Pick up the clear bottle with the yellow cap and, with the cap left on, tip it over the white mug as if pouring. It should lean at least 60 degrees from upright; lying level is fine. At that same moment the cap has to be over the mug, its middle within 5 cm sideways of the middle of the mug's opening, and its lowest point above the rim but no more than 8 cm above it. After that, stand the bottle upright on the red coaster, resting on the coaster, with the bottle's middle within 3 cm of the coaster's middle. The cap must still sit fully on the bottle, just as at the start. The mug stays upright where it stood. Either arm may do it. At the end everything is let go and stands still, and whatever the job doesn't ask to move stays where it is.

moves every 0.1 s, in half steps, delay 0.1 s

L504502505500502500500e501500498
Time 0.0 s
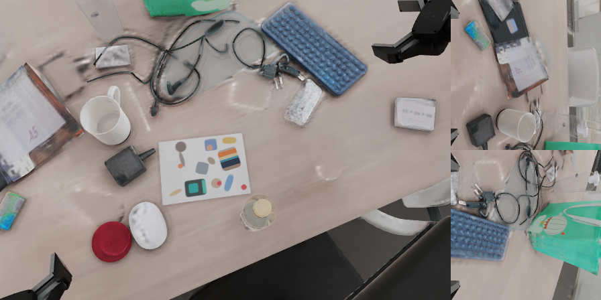C575 R572655355432560542553500585107e626640252 L417653247471558576594502535107e484643148

L520510516502510501500e506498494
L545522531502518501500e510494487
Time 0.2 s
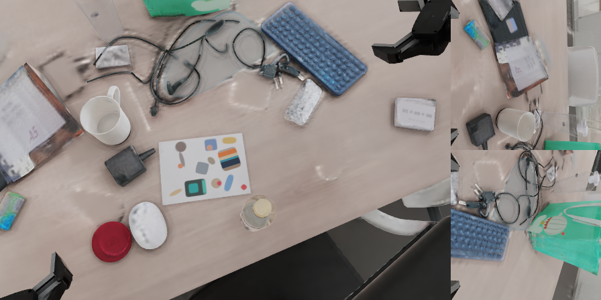C575 R572655355432560542553500585107e626640252 L418653248471557577594502533107e485643148

L571536541502528501500e514490483
L596544549502536501500e517488478
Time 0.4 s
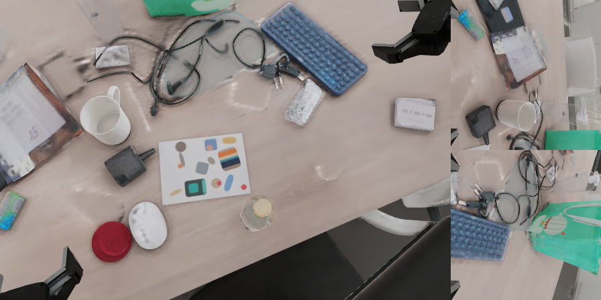C575 R572655355432560542553500585107e626640252 L423655251477556580597503526107e486642147

L624554546501542498500e521486475
L651556543504548498500e523482472
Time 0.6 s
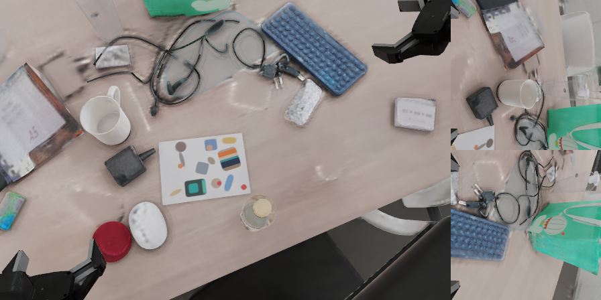C575 R572655355432560542553500585107e626640252 L437660258491554583600504508107e488641144

L673556533505552496500e527478469
L689552517504554493500e527478469
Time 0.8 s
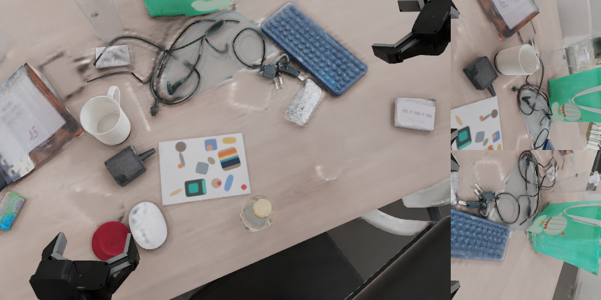C575 R572655355432560542553500585107e626640252 L454665262507552585599504490107e491639141

L695542502505552491500e526476471
L694532488508550491500e524476470
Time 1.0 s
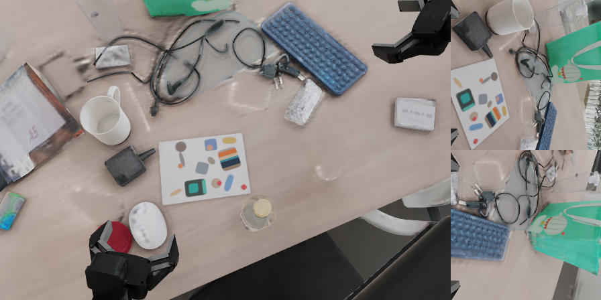C575 R572655355432560542553500585107e626640252 L473669263524550583596503471107e493636138

L681522475508546491500e522476474
L654514469506540490500e516480480
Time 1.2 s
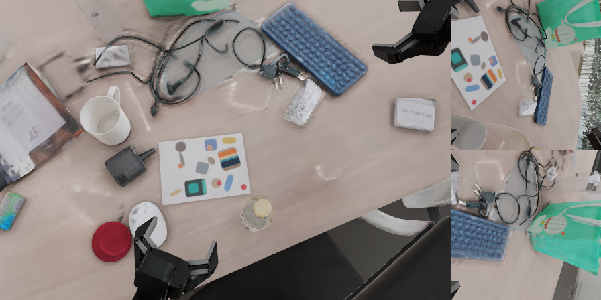C575 R572655355432560542553500585107e626640252 L492671261539546580589502455107e495634136

L617504473505530491500e513484485
L571502481502518497500e508490491
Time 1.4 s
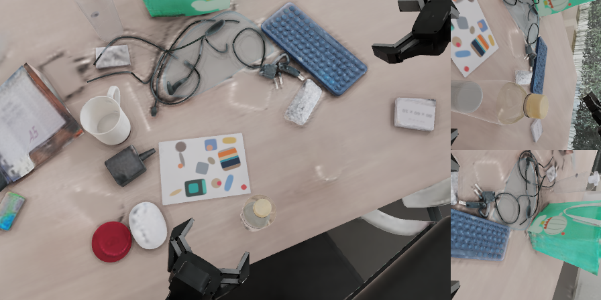C575 R572655355432560542553500585107e626640252 L504671258549543576584501445107e497633134

L531502490499506497500e503496495
L509502496
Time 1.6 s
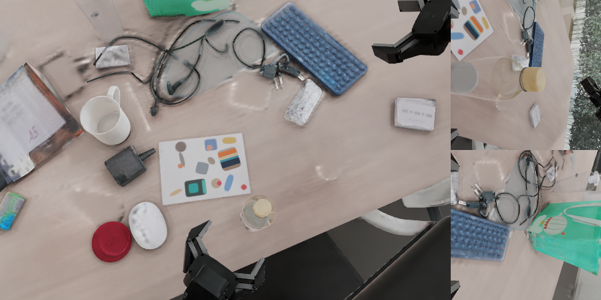C575 R572655355432560542553500585107e626640252 L507671257551543575582500443107e497632134

hold
hold
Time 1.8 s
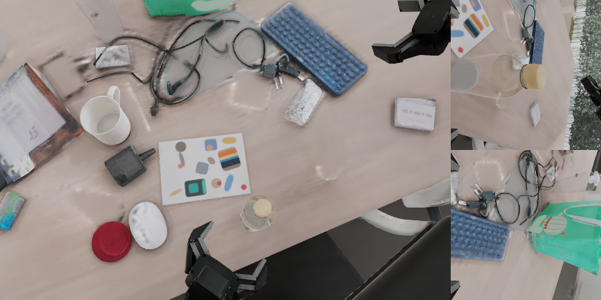C575 R572655355432560542553500585107e626640252 L508672257551543574582500443107e497632134

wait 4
L508508514
L519516527
L528522544
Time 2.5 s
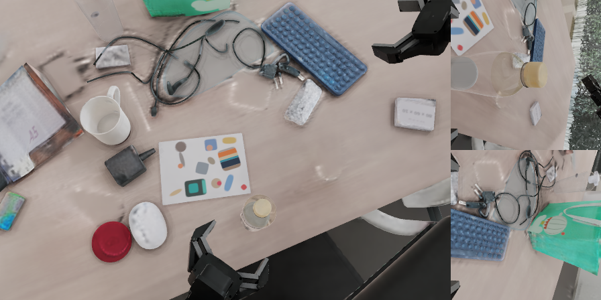C575 R572655355432560542553500585107e626640252 L510674259552543574582499443107e498634136

L534526552
L534522550e489534542
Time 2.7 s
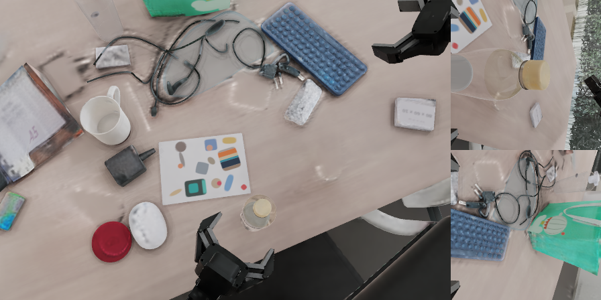C575 R572655355432560542553500585107e626640252 L513676263552543574582499443107e498636139

L528520544e483528537
L520514530502502501485
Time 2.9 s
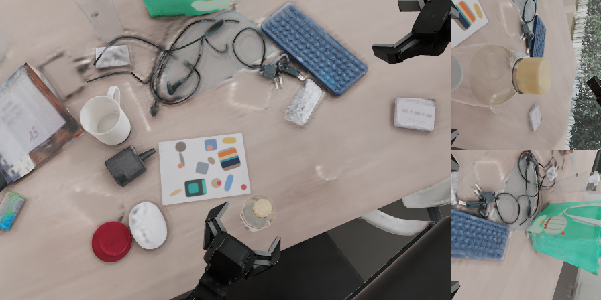C575 R572655355432560542553500585107e626640252 L517679268552543574582499443107e497640143

L514510524502502501485
L507506516502500501460
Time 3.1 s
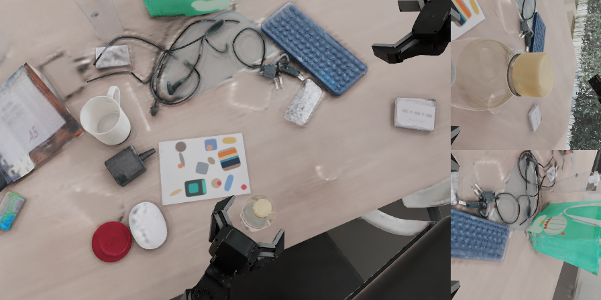C575 R572655355432560542553500585107e626640252 L518680270552543574582499443094e497641145

L500500507500500500460
L499500502500500500460e490502501
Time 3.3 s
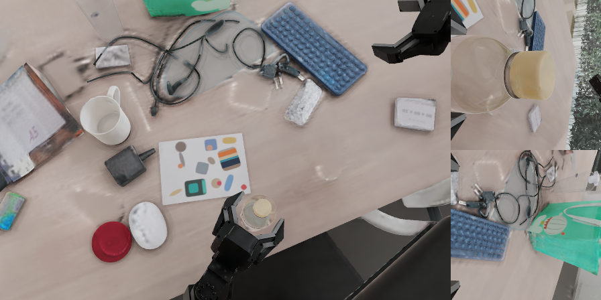C575 R572655355432560542553500585107e626640252 L519680271552543574582499443065e497642146

L498498503502500501460
L499498502502500501460
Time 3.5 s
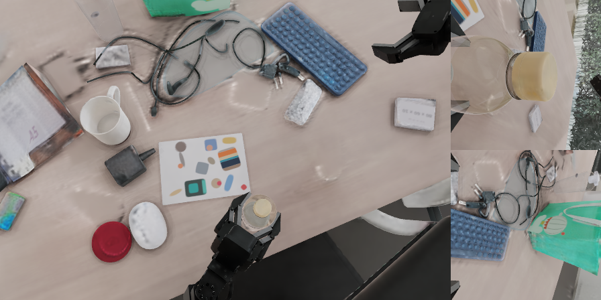C575 R572655355432560542553500585107e626640252 L519680271552543574582499443061e496642146

L498496503502500501460
L499498502500500500460
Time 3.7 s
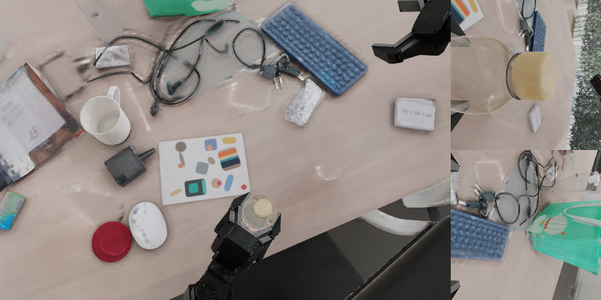C575 R572655355432560542553500585107e626640252 L519680271552543574582499443061e496642146

L499478502
L499458502
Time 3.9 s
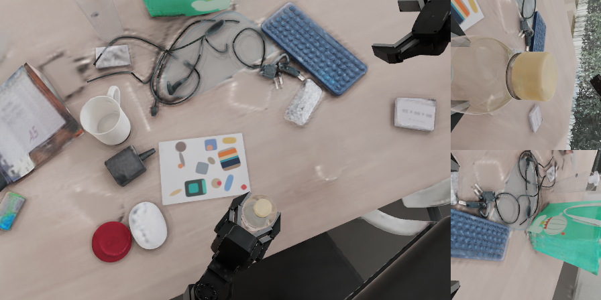C575 R572655355432560542553500585107e626640252 L518680271552543574582499443061e496642146

L501434503
L504422500
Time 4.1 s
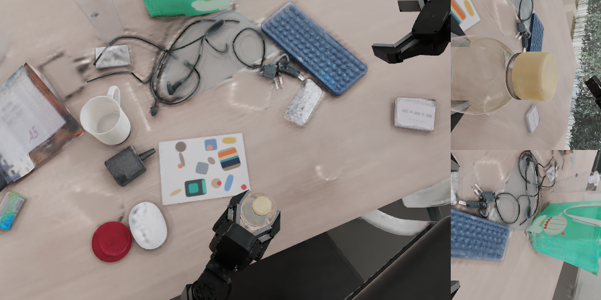C575 R572655355432560542553500585107e626640252 L518675272551543574582499443061e496642146

L504446500e488500497
L504480500e485500498
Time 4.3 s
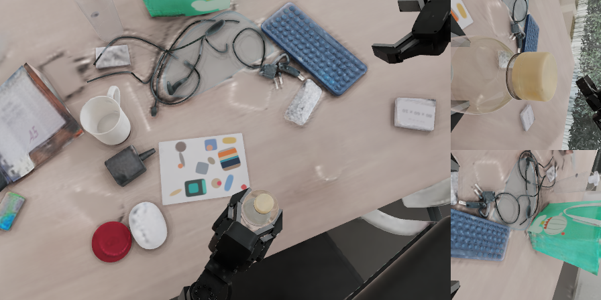C575 R572655355432560542553500585107e626640252 L518667272552543574582499443061e496642146

hold
hold
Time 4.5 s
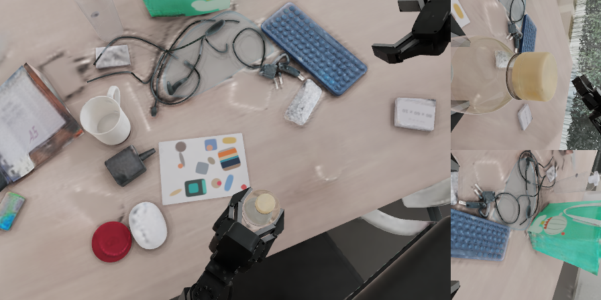C575 R572655355432560542553500585107e626640252 L518667271552543574582499443061e495642145

hold
L487490511494500490490
L472482521489498480490
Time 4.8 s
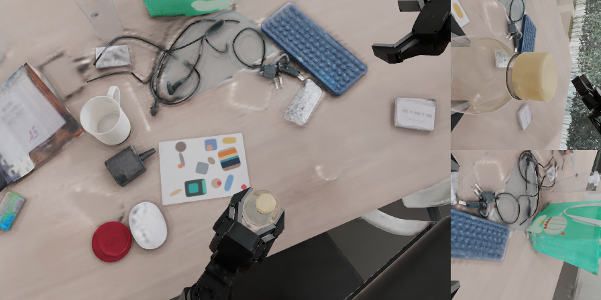C575 R572655355432560542553500585107e626640252 L518668271554543572582494442061e495643147

L448474537490494478490
L440478544487494474490
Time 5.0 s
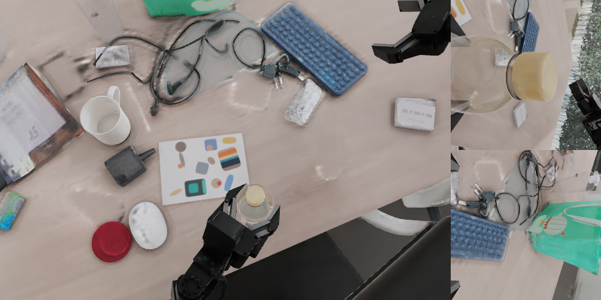C575 R572655355432560542553500585107e626640252 L514665274557542571581484444061e495646153

L448484537490496481490e465526556
L447490536489496482490e456522556
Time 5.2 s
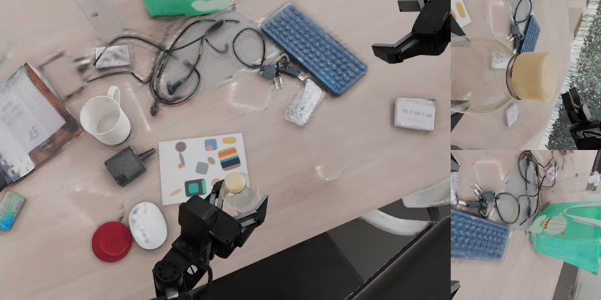C575 R572655355432560542553500585107e626640252 L509663279559539570580475446061e493648159

L440496539485496478490
L448494537489496482490
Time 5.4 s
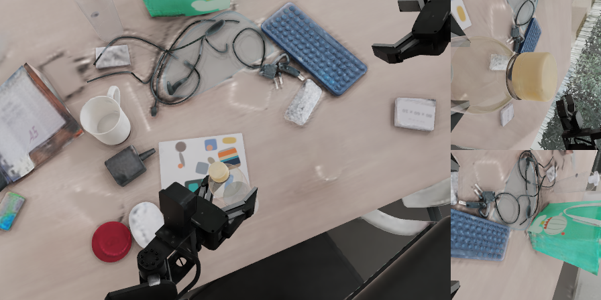C575 R572655355432560542553500585107e626640252 L505663281561539569579468448061e490650163

L448494537490496481490
L445498540487496474490e456508564
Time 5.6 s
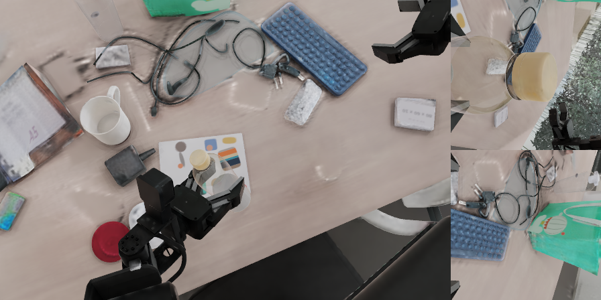C575 R572655355432560542553500585107e626640252 L500663285564537567576457451061e487652171

L447498536490494481490e453504549
L443502534487496483490
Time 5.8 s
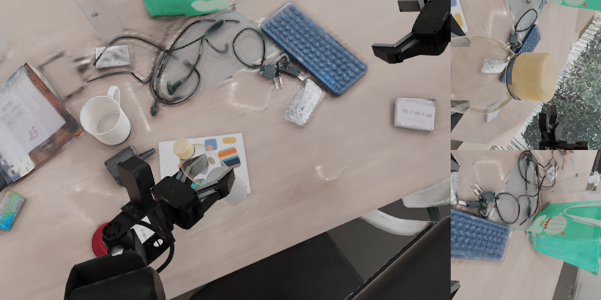C575 R572655355432560542553500585107e626640252 L494663289566534567573450454061e483653177

L443504539485496475490
L448498537490496481490
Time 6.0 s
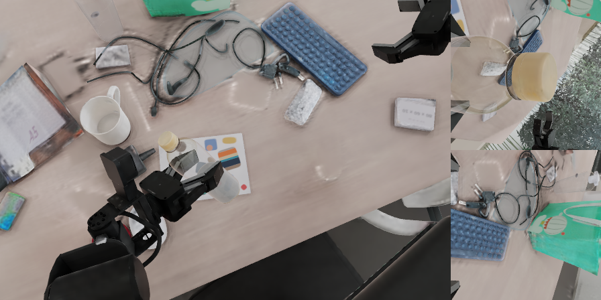C575 R572655355432560542553500585107e626640252 L491663291568533566570443457061e480653181

L449502535489496480490e456492548
L445504540486496473490e447486555
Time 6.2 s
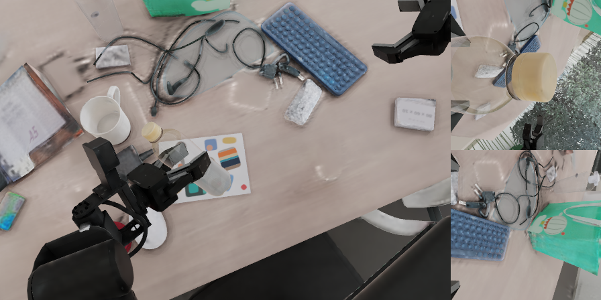C575 R572655355432560542553500585107e626640252 L486663295570530565565436460061e477652187

L446506533488496481490
L449506533489496480490
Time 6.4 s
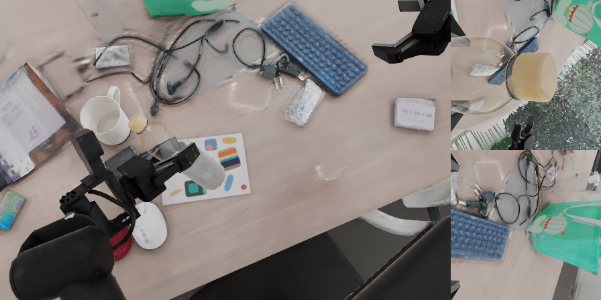C575 R572655355432560542553500585107e626640252 L481664299571527565560428464061e472651192

L447508536486498473490
L452506535489496480490e452476544
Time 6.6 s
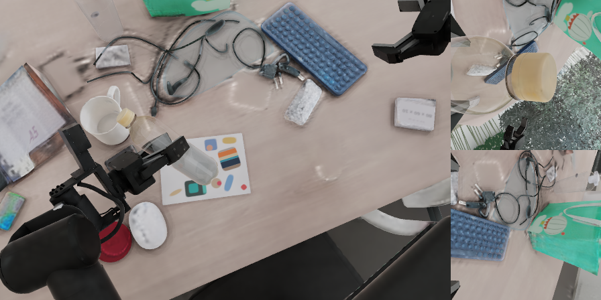C575 R572655355432560542553500585107e626640252 L474666302573524564552420470061e468649198

L460502530490496481490e454474536
L461510524488498481490
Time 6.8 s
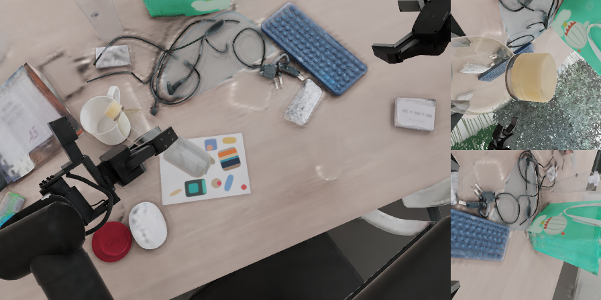C575 R572655355432560542553500585107e626640252 L471666305574521564548417472061e464647201

L466506522488498481490
L478502517492498486490
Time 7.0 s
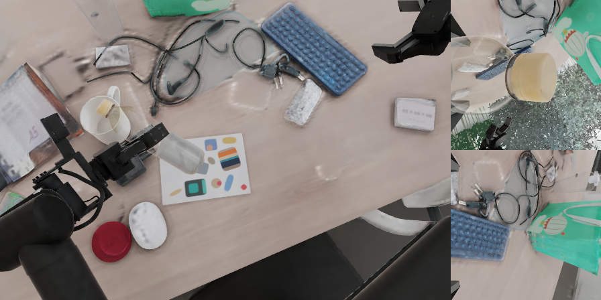C575 R572655355432560542553500585107e626640252 L467668308574519564542412478061e461644205

L485500514493498484490
L486500513492498482490e469478517
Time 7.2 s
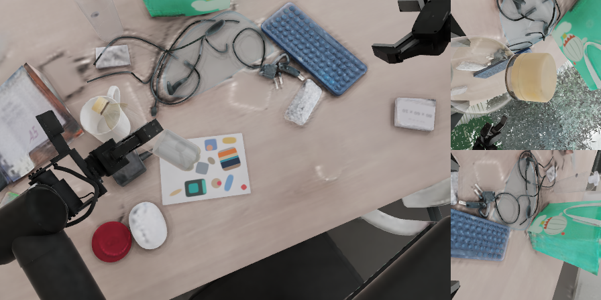C575 R572655355432560542553500585107e626640252 L465668309575518564538409481061e459643208

L485500510492498482490e467476513
L483508506491500488490
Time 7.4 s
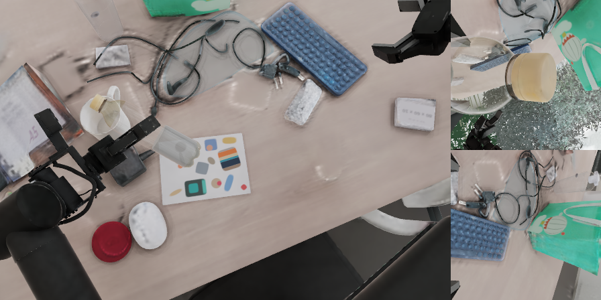C575 R572655355432560542553500585107e626640252 L465667310575514564532407482061e457641209

L490502506493500492490
L492498507492498486490
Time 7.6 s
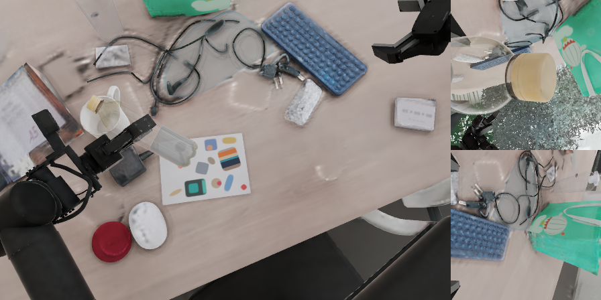C575 R572655355432560542553500585107e626640252 L463669311576514564529405485061e455639211

L492500507489496480490
L491498508488496477490e476474521
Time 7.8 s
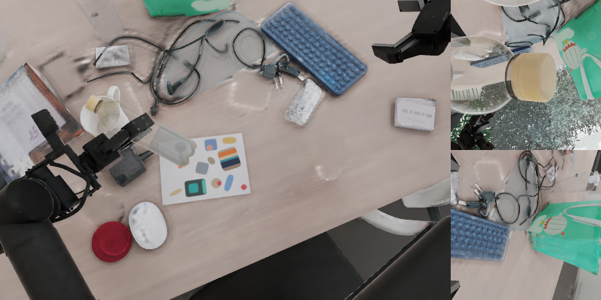C575 R572655355432560542553500585107e626640252 L462669311576512564524404489061e454638213

L492496507493498484490e475478511
L491504499
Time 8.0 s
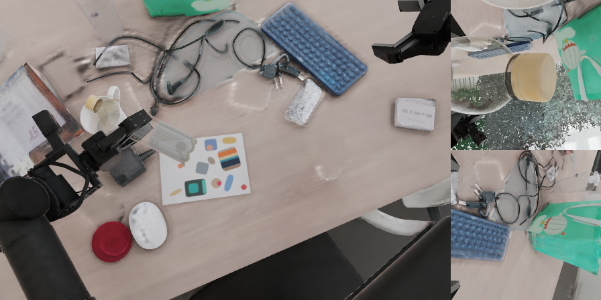C575 R572655355432560542553500585107e626640252 L461669312576508564516402493061e452636215

hold
hold
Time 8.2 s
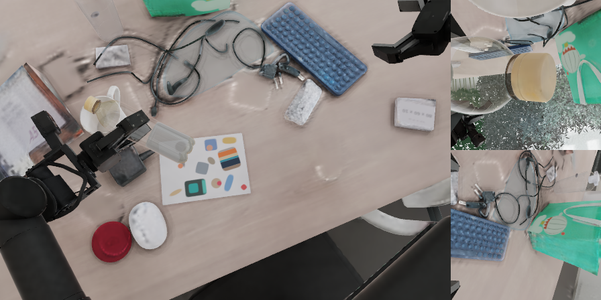C575 R572655355432560542553500585107e626640252 L461669312576509564516402494061e451635215

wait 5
L494494487506500510490
L489486475509498521490
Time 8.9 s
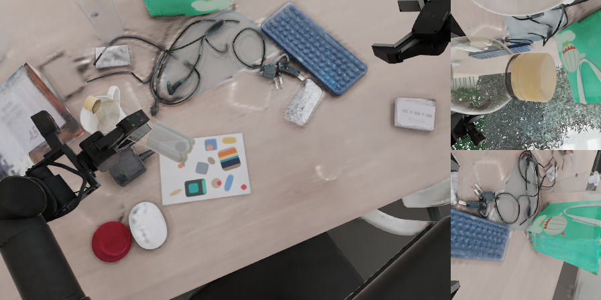C575 R572655355432560542553500585107e626640252 L461668311576509564519402492061e451636213

L483484458512496530490
L480482447514496536490
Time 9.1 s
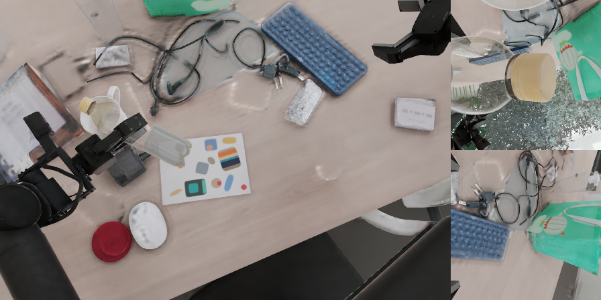C575 R572655355432560542553500585107e626640252 L459666308574515566529405488061e451638207

L474488441513494538490e489514403
L476488442514494536490e484506403
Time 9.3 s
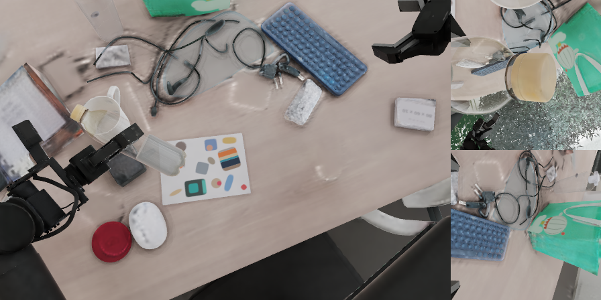C575 R572655355432560542553500585107e626640252 L457664304571520567539409485061e451640200

L476498438511496537490
L480494440513498538490
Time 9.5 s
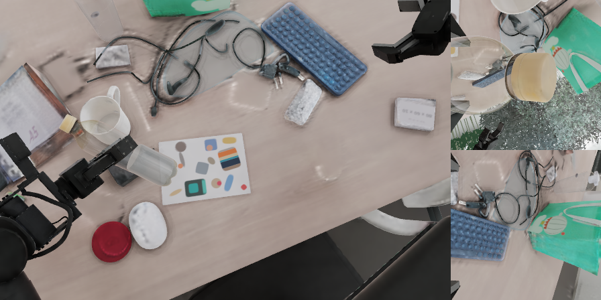C575 R572655355432560542553500585107e626640252 L454663298567525570551416482061e449640190

L475496439513496538490
L477498440513496538490
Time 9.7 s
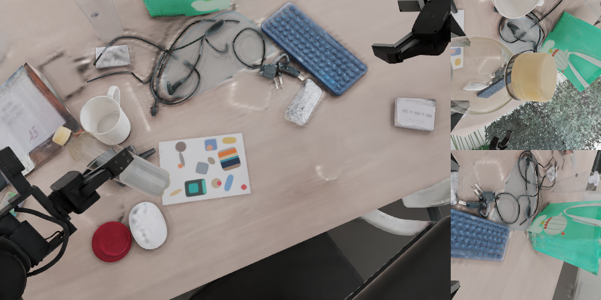C575 R572655355432560542553500585107e626640252 L452662292562530572562425478061e449640181

L476502438511496537490
L476502438511496537490
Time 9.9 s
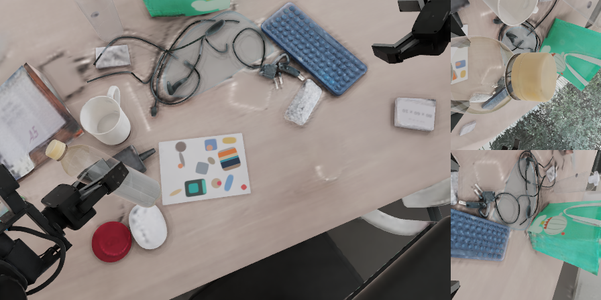C575 R572655355432560542553500585107e626640252 L448662285555536575574437475061e450638170

L476504438513496538490
L478504439513496538490
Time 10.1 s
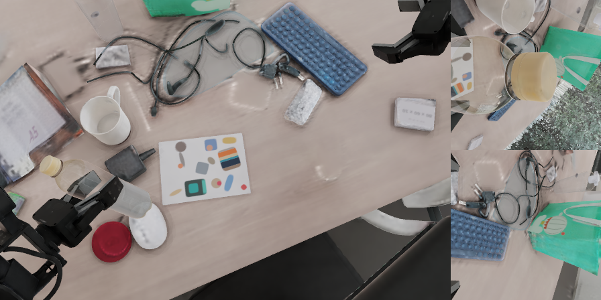C575 R572655355432560542553500585107e626640252 L446661280551538577580446474061e450637163

L478510439511496537490
L478512439512496535490
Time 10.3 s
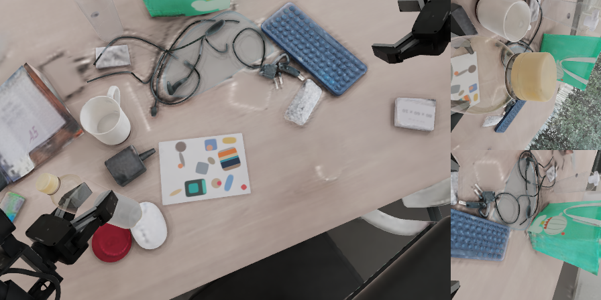C575 R572655355432560542553500585107e626640252 L443662273542541581589463473061e454634153

L480520440512496535490
L479528441511494537490
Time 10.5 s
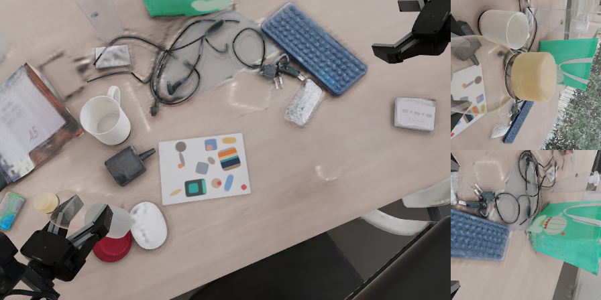C575 R572655355432560542553500585107e626640252 L440663267535542583593477472061e458631146

L485540454510494534490
L492544470509496528490
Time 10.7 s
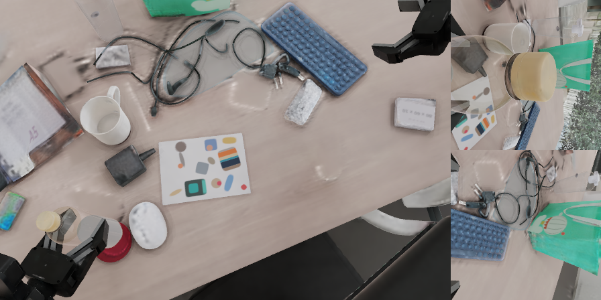C575 R572655355432560542553500585107e626640252 L438665263530543585595487473061e461630142

L496540479507496520490
L498534487502498508490
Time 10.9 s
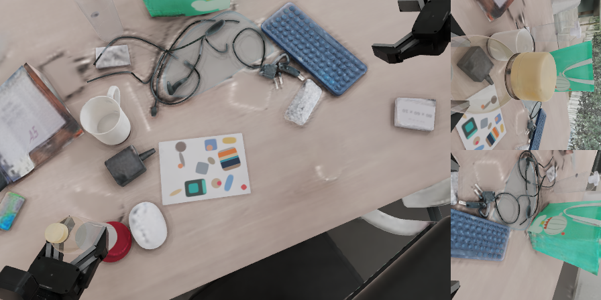C575 R572655355432560542553500585107e626640252 L437669261525542587596497474061e464630139

L500530493
L499524497
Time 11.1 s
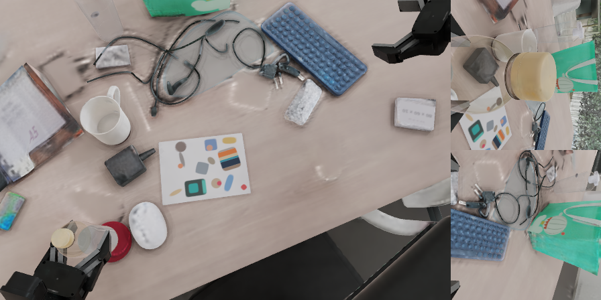C575 R572655355432560542553500585107e626640252 L437673260524543587597499474061e466631139

L498516499
L498512499
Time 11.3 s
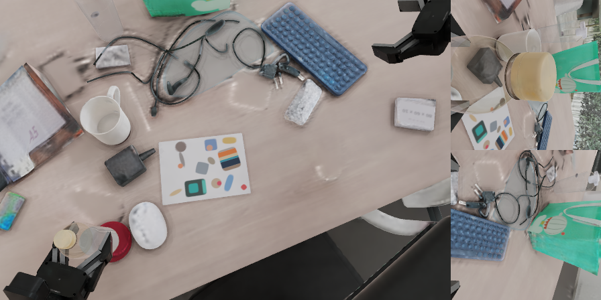C575 R572655355432560542553500585107e626640252 L437675259524543587597499474061e466631139

L499510502
L499512502
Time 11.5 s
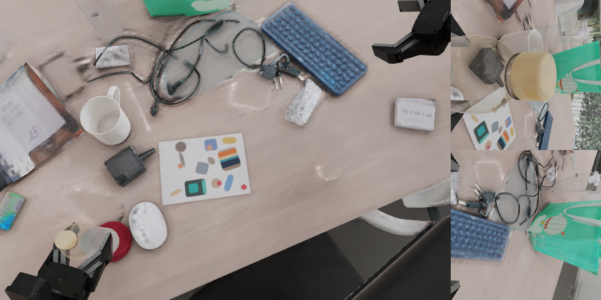C575 R572655355432560542553500585107e626640252 L437677259524543587597499474061e466632140

L500512500
L500512500
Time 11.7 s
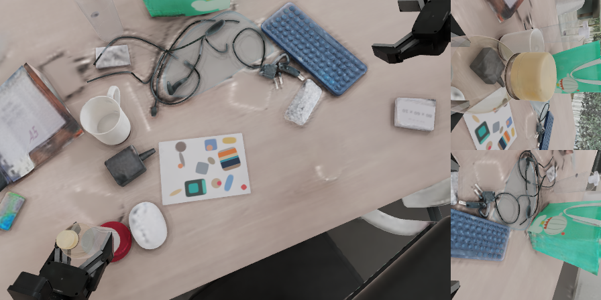C575 R572655355432560542553500585107e626640252 L437678259524543587597499474061e467632140

L500506500
L499502502
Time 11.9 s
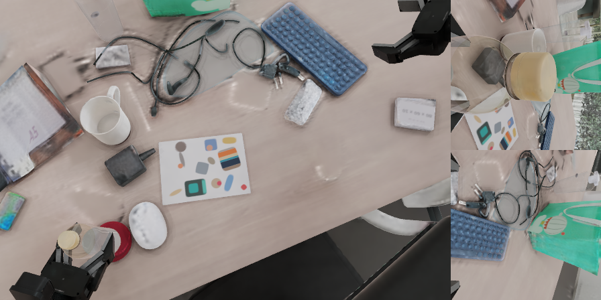C575 R572655355432560542553500585107e626640252 L437679259524543587597499474061e467632140

hold
hold
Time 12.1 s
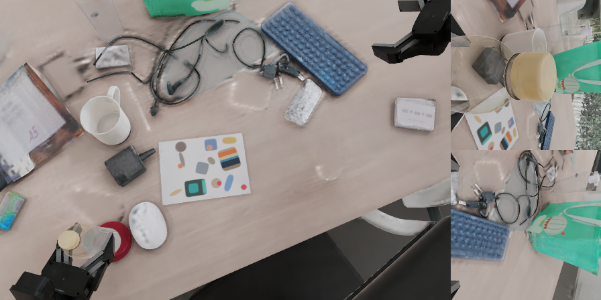C575 R572655355432560542553500585107e626640252 L437679259524543587597499474061e467632140

hold
hold
L500500500502500501526
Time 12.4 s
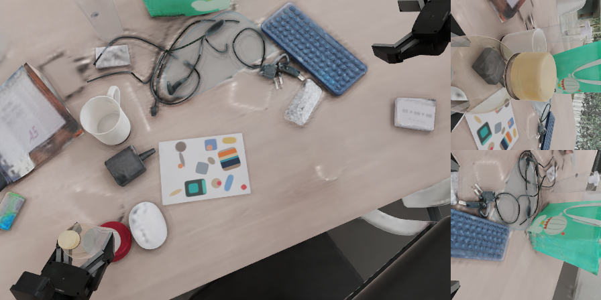C575 R572655355432560542553500585107e626640252 L437679259524543587597499474061e467632140

L500500500500500500526
L501502498500500500522
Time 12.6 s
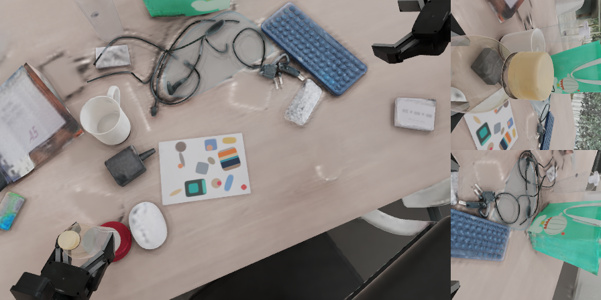C575 R572655355432560542553500585107e626640252 L437679260523542588597500474071e467632140

L500500500500500500506
hold
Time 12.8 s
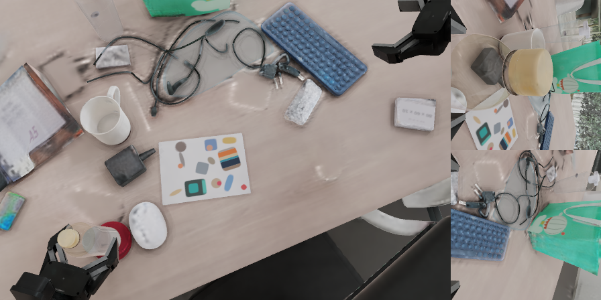C575 R572655355432560542553500585107e626640252 L437679260523542588597500474085e467633140

hold
hold
L497492485500500500522
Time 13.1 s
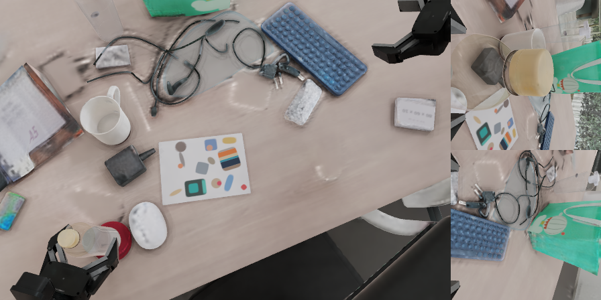C575 R572655355432560542553500585107e626640252 L437679260523542588597500474085e467632140

L492484470500500500522
L487470451499500502515
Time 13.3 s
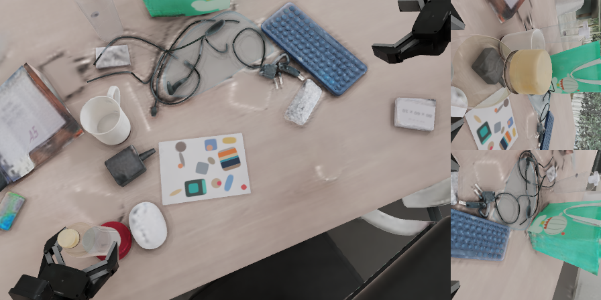C575 R572655355432560542553500585107e626640252 L437677257524542588597499474103e468631138

L484460440
L482450432
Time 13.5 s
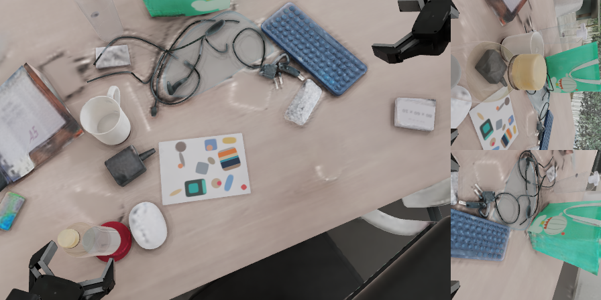C575 R572655355432560542553500585107e626640252 L435674253523542587597500474107e468628135

L480442431
L484446444
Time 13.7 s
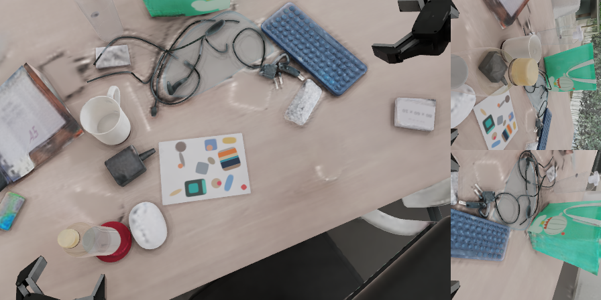C575 R572655355432560542553500585107e626640252 L433667244524542587597500474107e470623130

L487456458
L494476478
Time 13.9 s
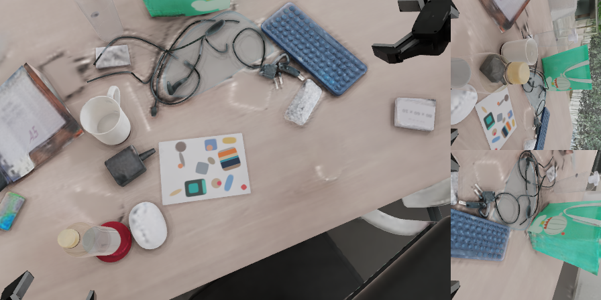C575 R572655355432560542553500585107e626640252 L432662240524543587597500474107e472621127

L498494492
hold
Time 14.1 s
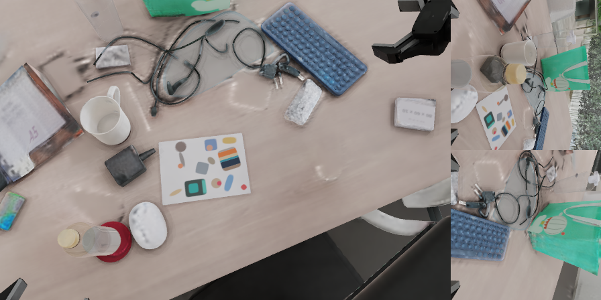C575 R572655355432560542553500585107e626640252 L431661239523543587597501474107e472620127

hold
hold
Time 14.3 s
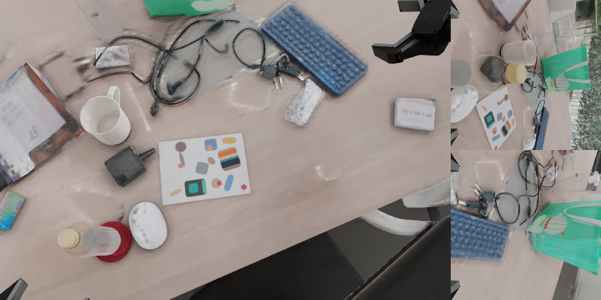C575 R572655355432560542553500585107e626640252 L431661239523543587597500474107e473620126

hold
hold
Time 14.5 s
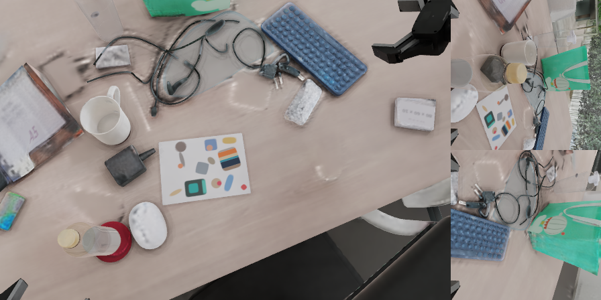C575 R572655355432560542553500585107e626640252 L432661239523543587597500474107e473620126

hold
hold
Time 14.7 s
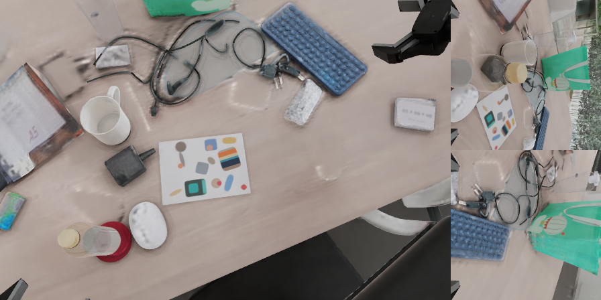C575 R572655355432560542553500585107e626640252 L432661239523543587597500474107e473620126

hold
hold
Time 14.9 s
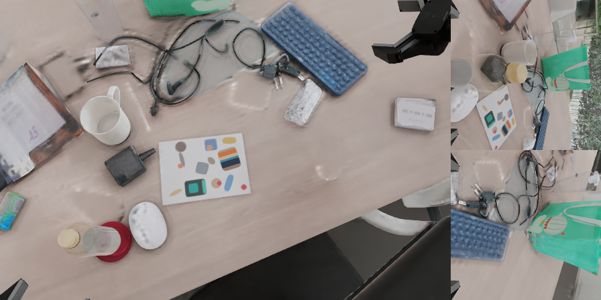C575 R572655355432560542553500585107e626640252 L432661239523543587597500474107e473620126

hold
hold
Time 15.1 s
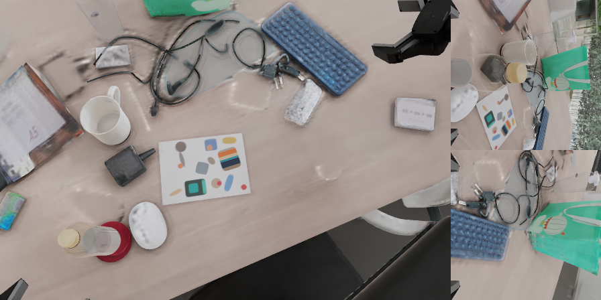C575 R572655355432560542553500585107e626640252 L432661239523543587597500474107e473620126

hold
hold
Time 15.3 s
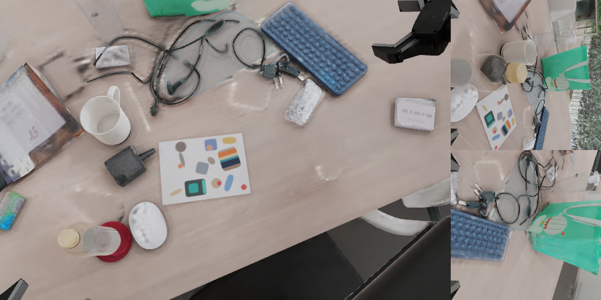C575 R572655355432560542553500585107e626640252 L432661239523543587597500474107e473620126

done
